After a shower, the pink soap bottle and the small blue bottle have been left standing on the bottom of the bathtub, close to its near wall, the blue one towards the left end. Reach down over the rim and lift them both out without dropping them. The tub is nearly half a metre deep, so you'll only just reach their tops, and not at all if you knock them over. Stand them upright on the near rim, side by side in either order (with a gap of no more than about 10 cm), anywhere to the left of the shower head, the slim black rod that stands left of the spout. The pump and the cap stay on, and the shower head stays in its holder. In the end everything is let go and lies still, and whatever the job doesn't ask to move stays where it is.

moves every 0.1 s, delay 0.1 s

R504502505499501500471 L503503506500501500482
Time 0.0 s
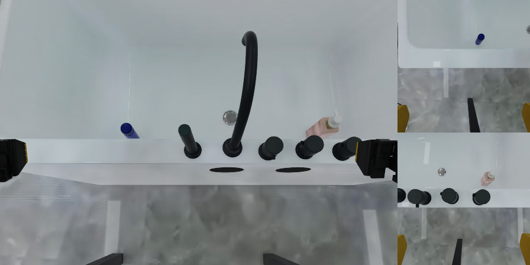C575 R587635283499586550600499503093 L410641282500590543600499503093

R508504511499503500471 L505505513500502500482
R516508524497506500485 L510512528499503500491
R524511535497509500500 L515518541499505500500
R536515550497512500500 L521528556498506500500
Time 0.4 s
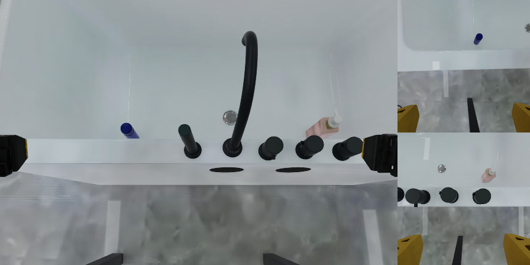C575 R589639286499589546600501501065 L413643286502591541600498499076

R544519558497514500500 L523533565499506501500
R547525562497513499500 L524540569499506501500
R548531562497513499500 L524542570500506501500
R546537558497510498500 L523545566500505502500
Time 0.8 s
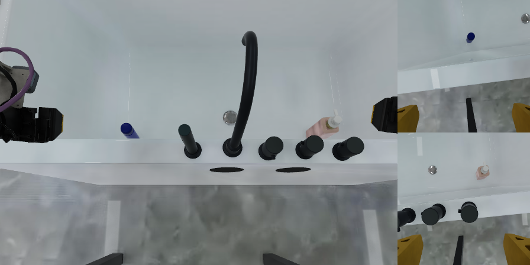C575 R601648303502593538599502490065 L421659303506595532599497490076

R545541556497509498500 L522547564501505502500
R542548551497505498500 L521554556498505502500
R540554546496502498500 L520560550496504503500
R537561539496497498500 L518565543493503503500
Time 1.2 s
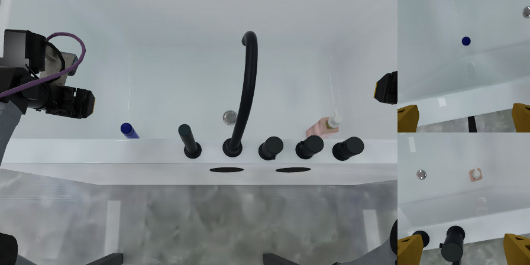C575 R613665320504595531599502483065 L429679319507597524598497483076

R536565536496493498500 L517569537492503503500
R532568531497489498500 L513572530493503503500
R529570530498486498500 L509575525494502503500
R522573526499484499500 L505577520496503503500
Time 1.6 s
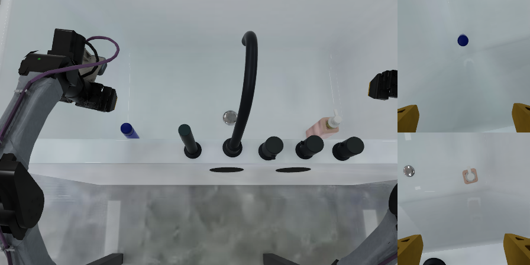C575 R622688329502597523599501488065 L434704328506599512598497479076

R518575526501483499500 L503579520499503502500
R511577523503482500500 L502580518501504502500
R506579522504482500500 L501583516501504502500
R503582518504482501500 L501587512501505502500
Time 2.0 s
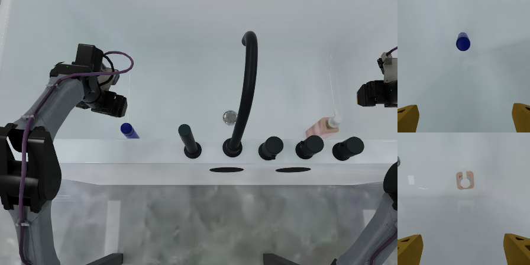C575 R627713335500598520600499503065 L435730332505600508597497478076

R501588514503483502500 L501590509500505501500
R499588509502486502500 L501584510501504501500
R499584506502489502500 L501577513503503501500
R500568505503493502500 L501562513504502501500
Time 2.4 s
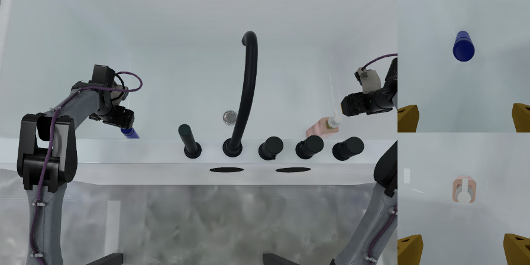C575 R627739338497598520598499518065 L435759332504600504597497475076

R501554506504496502500 L501551511504502501500
R502535508505498502500 L501536509503502501500
R503523509505498502500 L501526507503502501500
R503511509504499502500 L500515505
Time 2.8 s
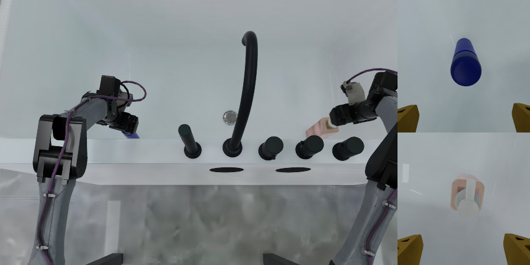C575 R627757338496598519598499521065 L435775333504600506597498475076

R502507506503499502500 L500508503
R501506503502499503500 L500506502
R500506500501499503500 L500505501
R499507499501499503500 L500506500
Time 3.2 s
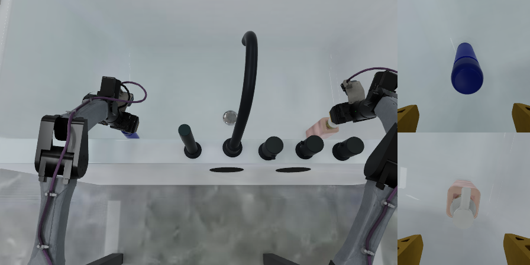C575 R628757340497598522598498522065 L435777335504600509597498474076

R499507499500499503500 L500506499
R499506498 L500506497
R500505498 L500505495
R499503497 L501503497
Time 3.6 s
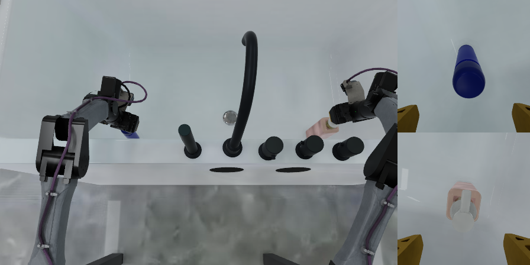C575 R628759340496597523597499522065 L435778335504600509596499474076

L501500499
R499499498
R499499498
hold
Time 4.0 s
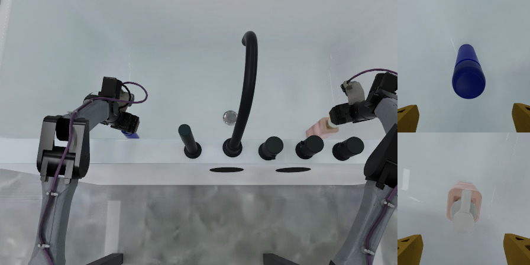C575 R628759340495597523597500522065 L435778335504600509596499473076

hold
R500509498500506500500 L502509497497500500500
R500518496500512500500 L503519494496500501500
R500530496500512500500 L503531492495500501500
R499541494499510500500 L501540486494499501500
R499541494498507499500 L499537486495499500500
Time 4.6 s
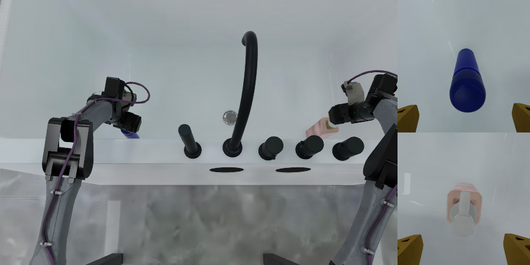C575 R628763340495597524599501517065 L437784337503600509596499472076

R501533498500505499500 L498530489496498500500
R505517506502504497500 L498518494497498500500
R507507512504503496500 L499511499
R507501512504503496500 L498505499
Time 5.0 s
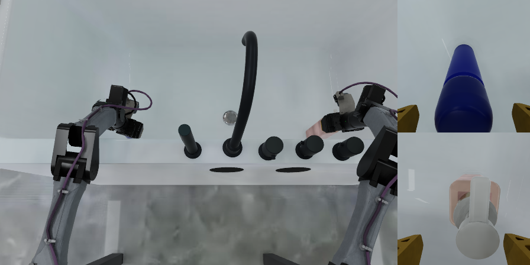C575 R626774337494598520599504514065 L437794334503600507596499472076

R505501508503503497500 L498503496
R504502504502503497492 L498503494498499500492
R503502504501502497492 L498503493497499500492
R503502503501502497484 L498503493497498500484
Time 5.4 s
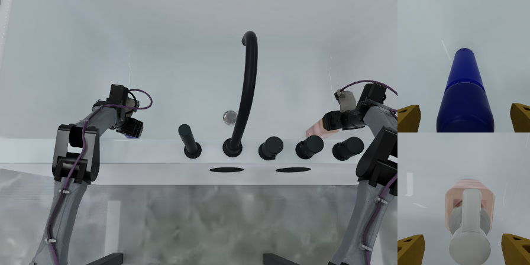C575 R627774338494597522599503513060 L437794335503600507596499472071

R503502503501502497484 L498503493497498500484
R503502503501502497484 L498502494498499500484
R502502501500502498484 L498501496499499500484
R501503499500501498484 L499501498499499500484
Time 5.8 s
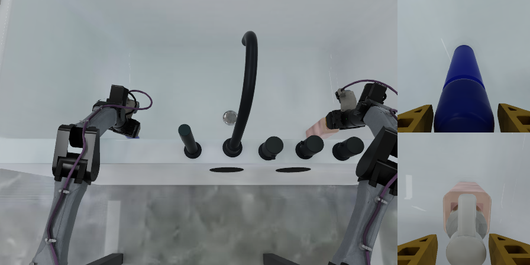C575 R627774339496597524599502512036 L436794334503600506596499472048

R500502498499500499484 L499501497499499500484
R500502498499500500484 L499501497499499500484
R500502498499500500484 L499501498499499500492
R500502498499500500492 L499501498499499500492
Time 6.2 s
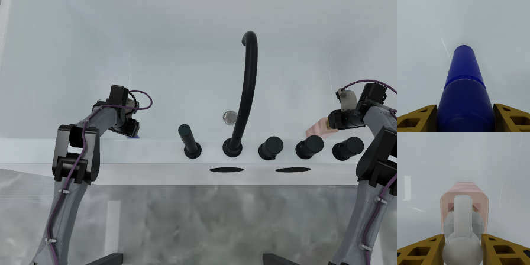C575 R628774339497597524599501511026 L436794334503600505596499472043

R500502498500500500492 L500501498499500500492
R500502498500500500492 L500501498
R500502498 L500501498
R499502499 L500501498
R499502498 L500501498
R499502498 L500501498
R499502498
R499502498
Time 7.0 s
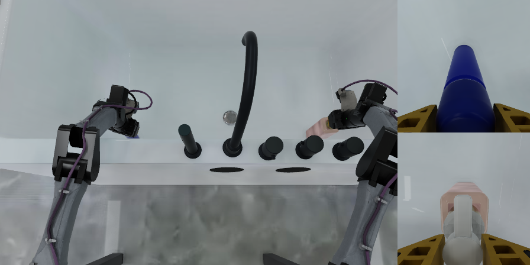C575 R628774339497597524599501511026 L436794334503600505596499473043

R499502498 L500500498
R500502498 L500501498
R499502498
R499502498 L500501498
R499502498
R500502498
R500497499499500500507 L500493501500500500507
R500492501 L501486505
R501475502 L501468509
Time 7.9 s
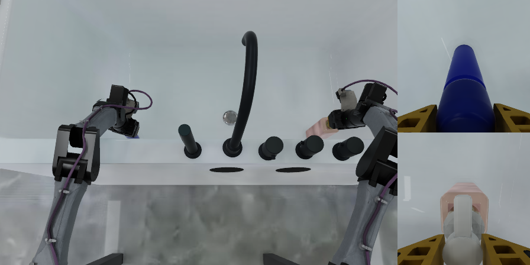C575 R628774339497597524599501511026 L436794334503600505596499473043

R502458503 L501450513
R501432504 L501430514
R501406507 L502410524504500500500
R501381513502502499500 L502394536510500499500
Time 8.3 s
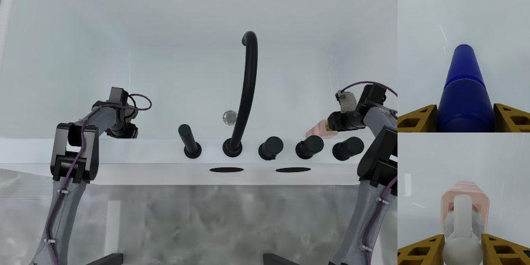C575 R627773335496598519599502511027 L436791326501600494596497473043

R503360524508504498500 L502388542514500499500
R504349532513512497500 L502391536515500499500
R502349532515518496500 L503398527513500499500
R498355524515525497500 L502404519511499499500
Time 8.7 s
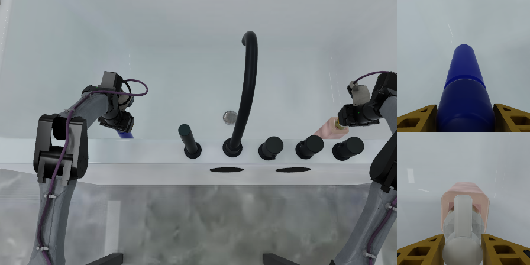C575 R628748335498598517600501503027 L436766330502600497596498473043

R493364512513529498500 L502406516510499499500
R490371503512528499500 L502404516511498498500
R491373500512526499500 L503401517513497498500
R492370499514519498500 L503399517515496498500
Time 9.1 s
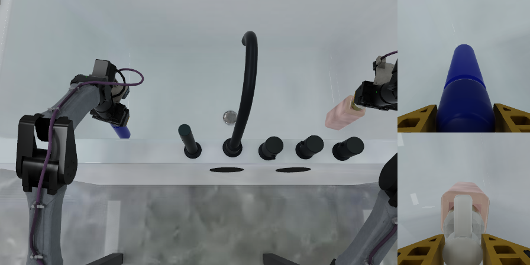C575 R627719338507597525598499479027 L436747330502600499596498473043

R494364502517512496500 L503399516515496498500
R495356504522506494500 L503400514515495498500
R495349507526502492500 L503402511515495498500
R493344506531500490500 L504401509515494498500
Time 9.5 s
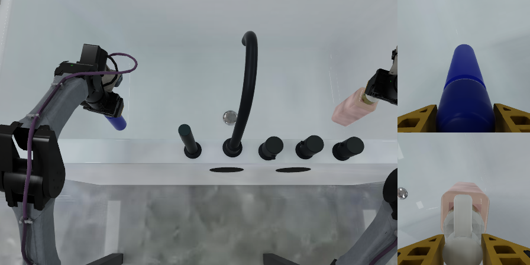C575 R625698336510596527594499466027 L436725331503600504597499476043

R492342504533499489500 L504399509516494498500
R489344500535499489500 L505396510516493498500
R488344498535498489500 L506393511517493498500
R486346489535499489500 L508392507516493498500
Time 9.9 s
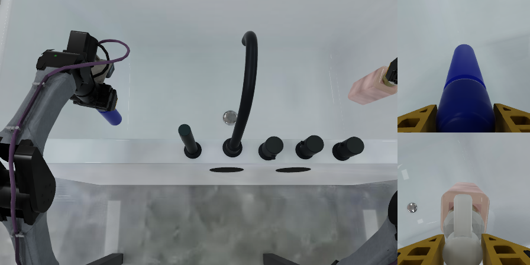C575 R623668336517588544594499466027 L436704330503600508598498482043

R485346481536499489500 L508392500514493498500
R481351465536499489500 L508395491512492499500
R479354452536499489500 L508398483511491500500
R476371436534499489500 L509405469510490500500
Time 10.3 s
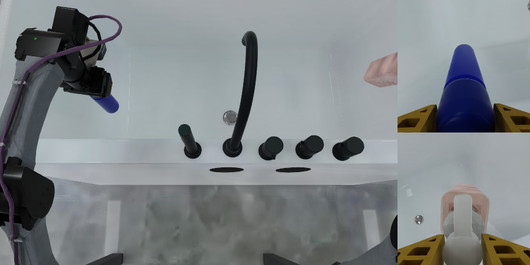C575 R620646331521580556594499466027 L438685330503599512599498488043

R474392424531499490500 L509411459510489500500
R473413419528499491500 L509431447510490500500
R475423422527499491500 L509450441510490499500
R466432429526496492500 L507470443509492499500
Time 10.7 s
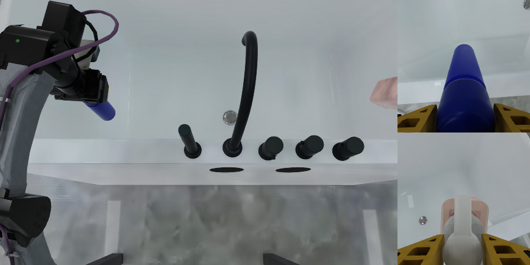C575 R612630307523573564594499466027 L441669316501600509600500496043

R456438433524492493500 L507481458511493498500
R443446439523484495500 L505489478512494498500
R433453444521476497500 L504493490513496498500
R429461451519469499500 L504493500513497497500
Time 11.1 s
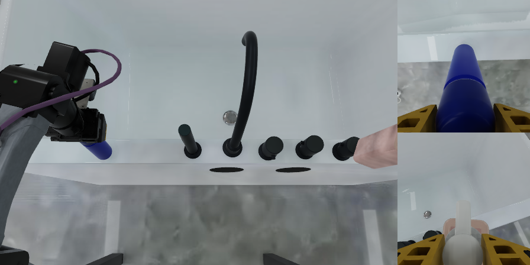C575 R599625286520568570596499473027 L442670296499600500600501501043

R426466457518465500500 L504492503514498497500
R424471463517462501500 L504488506514499496500
R423473466517461502500 L505486507514499496500
R423474469517461504500 L505482509515499496500
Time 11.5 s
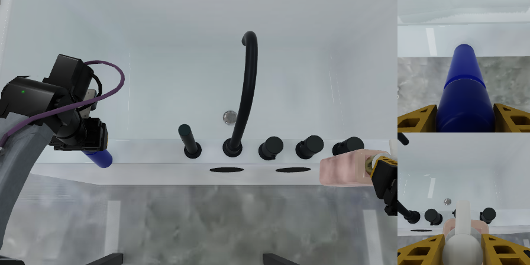C575 R577625274496567574600501505026 L441674293498600498600502502043

R423473472518462505500 L505482510514499496500
R421474478517464506500 L506482511514499496500
R421474485517468507500 L506482511513500496500
R422475496517473508500 L506482511513500496500
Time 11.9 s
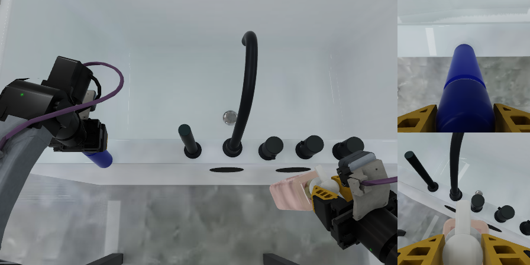C575 R551631264465570562587501549026 L441674292498600499600502502043

R421477506516477510500 L505482511513500497500
R420480511514479511500 L505482510513500497500
R418480510512480513500 L504484508510500497500
R416480508511482513500 L502490506507500498500
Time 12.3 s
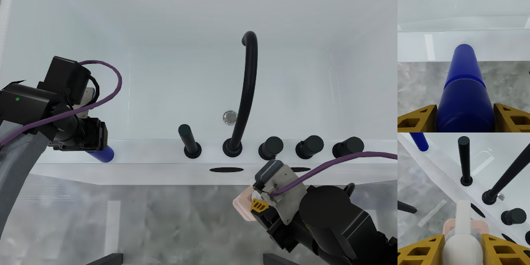C575 R527640263454576546569499572026 L442671293500600506600500502043

R413480505509484513500 L501497504
R414477513508488513500 L501501504
R417471524508493514500 L501501502
R428458535510497516500
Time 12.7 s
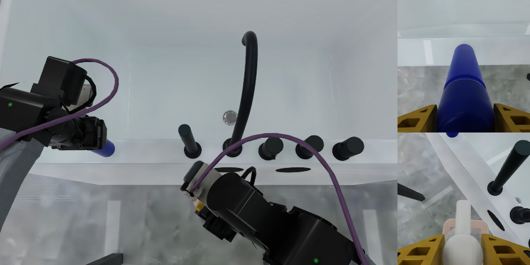C575 R501655265455584531556499583026 L442669295501599511600498502043

R437450538511499518500
R451447532511500518500
R461448528510500516500
R471450522509500515500
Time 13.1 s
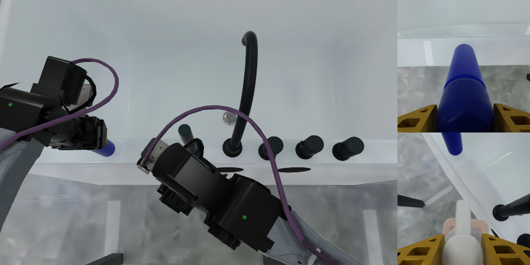C575 R487657274455584531555499583026 L442669295501599511600498502043

R475452519509500514500
R482453515508500513500
R485452513508500513500
R489451510508500513500
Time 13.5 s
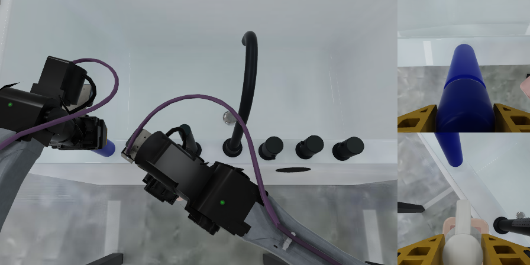C575 R481657278454583531555499583026 L442669295502599511600498502043

R493451508508500512500
R495451507508500512500
R496452506508500512500
R495452506508500513500
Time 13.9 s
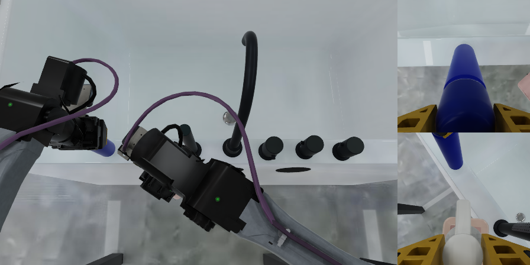C575 R480657279454583531555499583026 L442669295502599511600498502043

R495452506508500513500
R496454506508500512500
R497460505507500511500
R499469502505500509500
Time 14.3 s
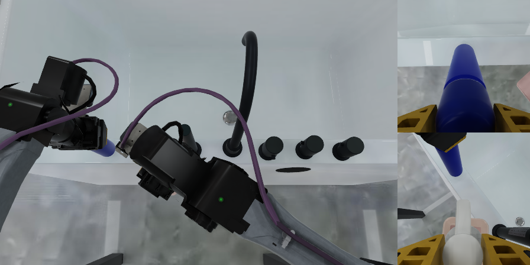C575 R479652280451580534556499583026 L442669295502599511600498502043

R499477500504500507500
R498484500503500505500
R496491501502500504500
R495496502
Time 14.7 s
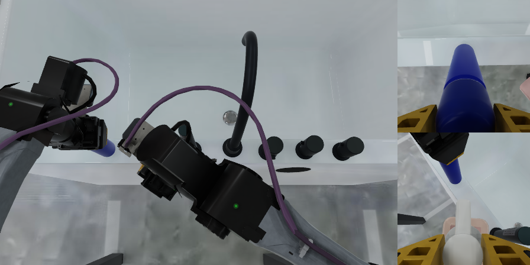C575 R480646280447577536556499583026 L442670295502599511600498502043

R495498502
R497499501
R498500500
hold
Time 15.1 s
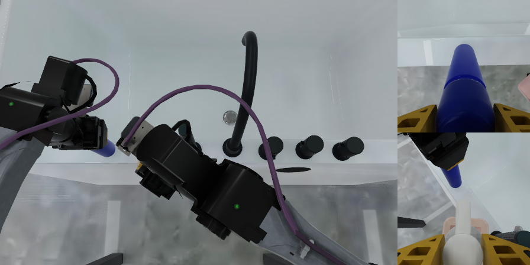C575 R479645280446575537556499583026 L442670295502599511600498502043

hold
hold
R499502500
hold
hold
R499502499
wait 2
L500503501499500500500
L500507502498500501500
L501509503497500501500
L501509503497500501500
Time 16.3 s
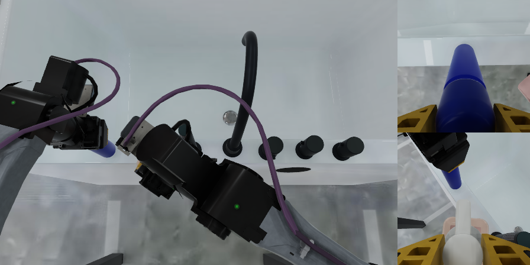C575 R479645280446575537556499583026 L442671295501600509600499502043

L501507504
L500504504499499500500
L500503504
L500503504499500500500
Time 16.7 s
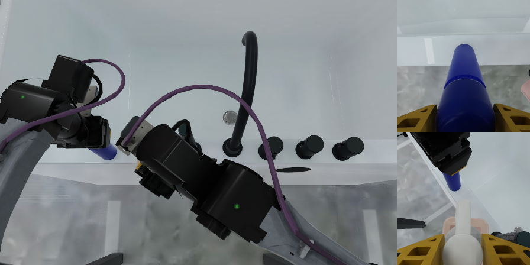C575 R479645280446575537556500583026 L443674295500600505600500502043

L500501504
L500500503
L499500502500500500529
L499500501501500500529
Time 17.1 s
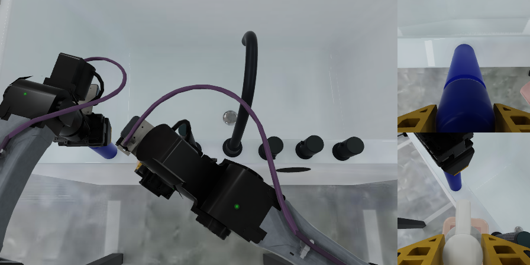C575 R479645280446575537556500583026 L443674296500600505600500503049

L499501501500500500517
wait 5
L499489499503500501500
L499477499506499501500
R498501503 L492458497513498501500
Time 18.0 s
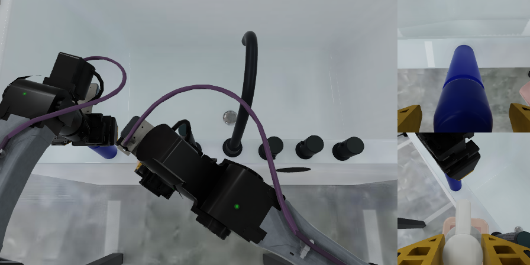C575 R479645280446575537556500583026 L443674297500600506600499503071

R497501507 L484441493519498501500
R494502512 L465438482522497502500
R490502518 L449442475522497503500
R488504523501500500500 L438461472517497505500
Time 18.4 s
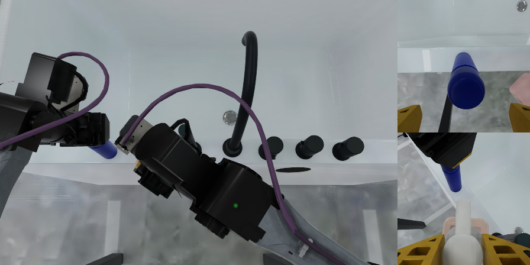C575 R478645281445575538557500582026 L440660296503597523600496504071

R489507525 L439481472512499506500
R491508523 L455495481508502505500
R490507521 L468498489507504504500
R490505518 L485497497506505502500
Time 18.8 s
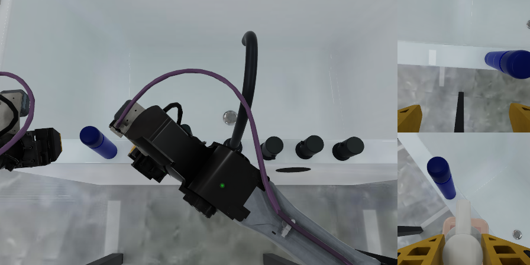C575 R476646288446575539559499581026 L421653287498594534600498510071

R490505516 L495496500505504501500
R491505514 L499496501505503501500
R493506513 L499496500504502501500
R494508511 L499496500504502501500
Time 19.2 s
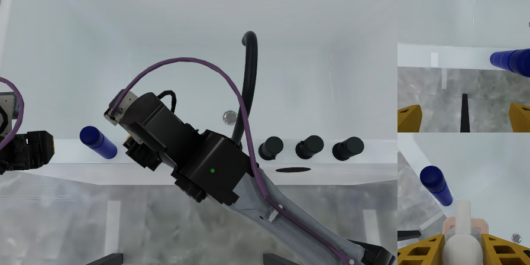C575 R473647293446574540559499581026 L419653287499594535600499507071

R495510510 L499495500504501501500
R497511507 L499496499504501500500
R497511505 L499497500
R497511504
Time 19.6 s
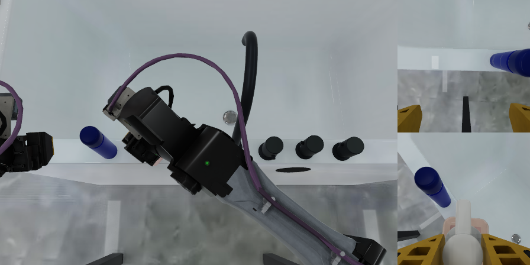C575 R472649295446575539558499581026 L419652287499592538600499505071

R498513504
R499516503
R501517502
R501514501
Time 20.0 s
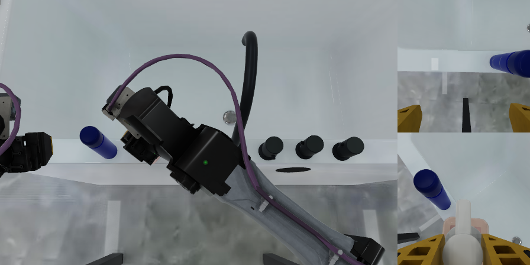C575 R471651296446574540558499581026 L419651287499592539600499505071

R501512502
R501509502
R501507501
R502506501
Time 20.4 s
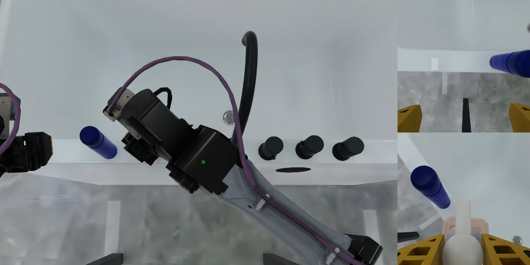C575 R471653296446574540558499581026 L419651287499592539600499505071

R502506501
R502506501
R502506501
R502505500
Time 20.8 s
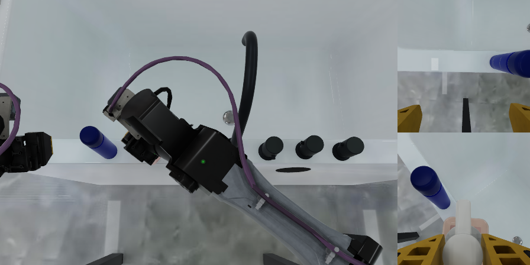C575 R471653296446574539558499582026 L419651287499592539600499505071

R502503500
R501502499
hold
hold
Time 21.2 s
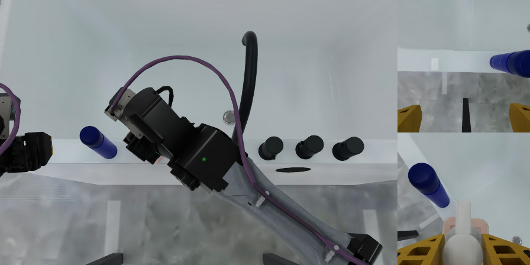C575 R471654296446575538557499582026 L419651287499592539600499505071

hold
hold
hold
R501501499499500500539
R501501499499500500539
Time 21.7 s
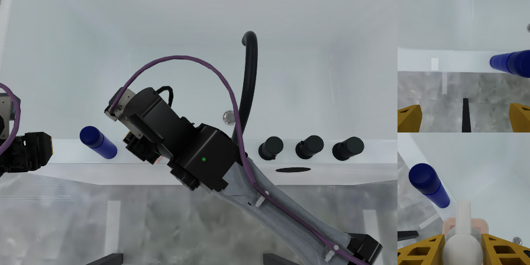C575 R471653297445574539556499583035 L419651287499592539600499505071

R504504497498500498522
R507511495496501496500
R507514495496501495500
R507514496496501495500
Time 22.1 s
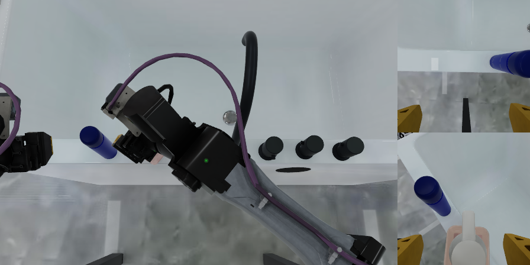C575 R469650297441570541556499583064 L418652287499592539600499505071

R507514496496501495500
R507512496496501495500
R512502493497501496500
R517490490498502497500
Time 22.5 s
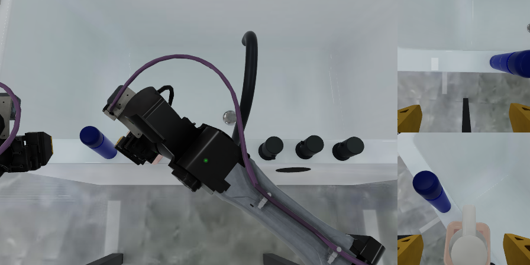C575 R471652297443572539556499583064 L418652287499592539600499505071

R526477483498503498500
R535465477499504499500
R540464471500505499500
R542471469500505498500
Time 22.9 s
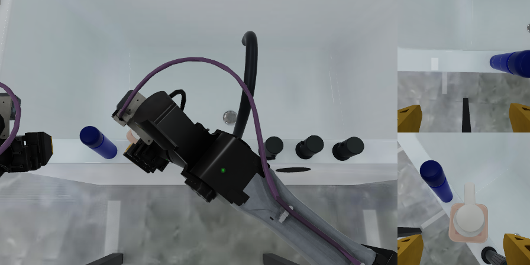C575 R478645291444574538557500582064 L418652287499592539600499505071

R534484474499505497500
R525495480499504496500
R513504490499503496500
R505508495499503496500
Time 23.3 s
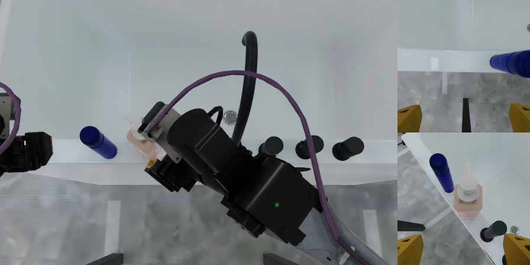C575 R489637282445573540559501580064 L418652287499592539600499505071

R500507498500502497500
R499504499501502498500
R499504499
R498503499
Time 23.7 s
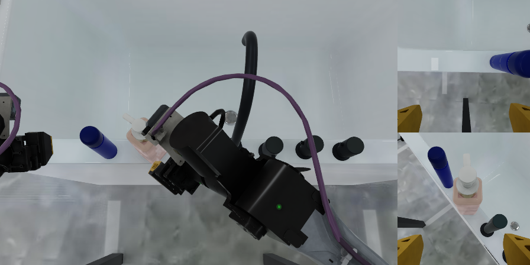C575 R490638282446575539560501580064 L418652287499592539600499505071

R498501499
hold
hold
hold
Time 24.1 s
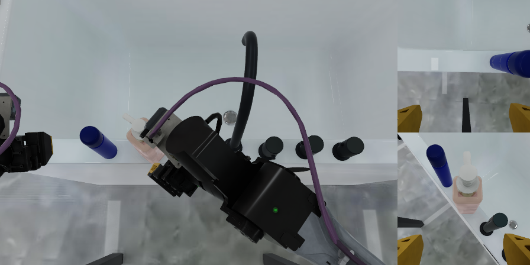C575 R489638282448575540561500579064 L418652287499592539600499505071

hold
hold
hold
hold
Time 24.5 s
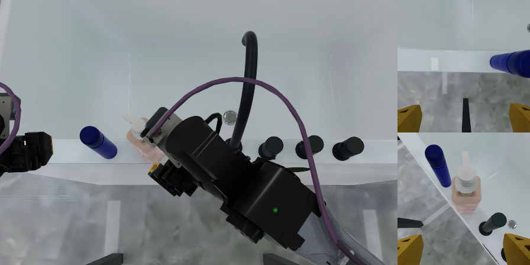C575 R490638282448575541561499579065 L418652287499592539600499505071

hold
hold
hold
hold
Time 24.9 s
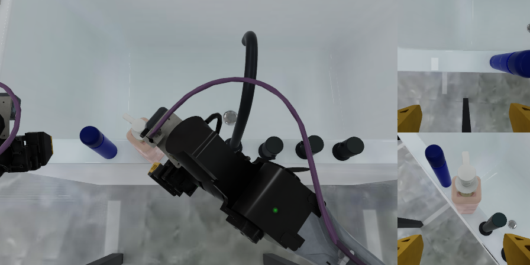C575 R489638282448575541561499579065 L418652287499592539600499505071

hold
hold
hold
hold
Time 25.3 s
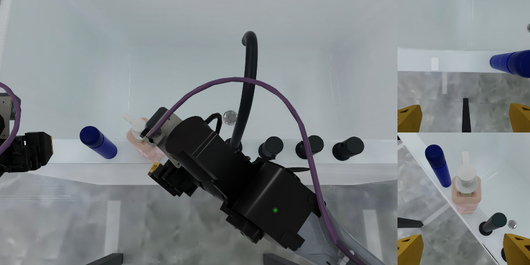C575 R489638282448575541561499579065 L418652287499592539600499505071

hold
hold
hold
hold
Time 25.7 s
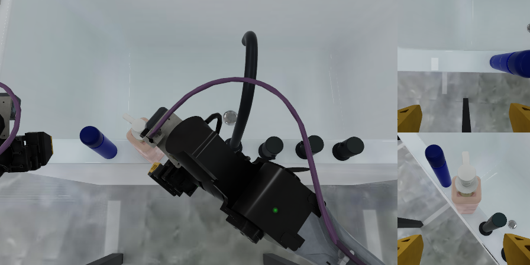C575 R489638282448575541561499579065 L418652287499592539600499505071

done
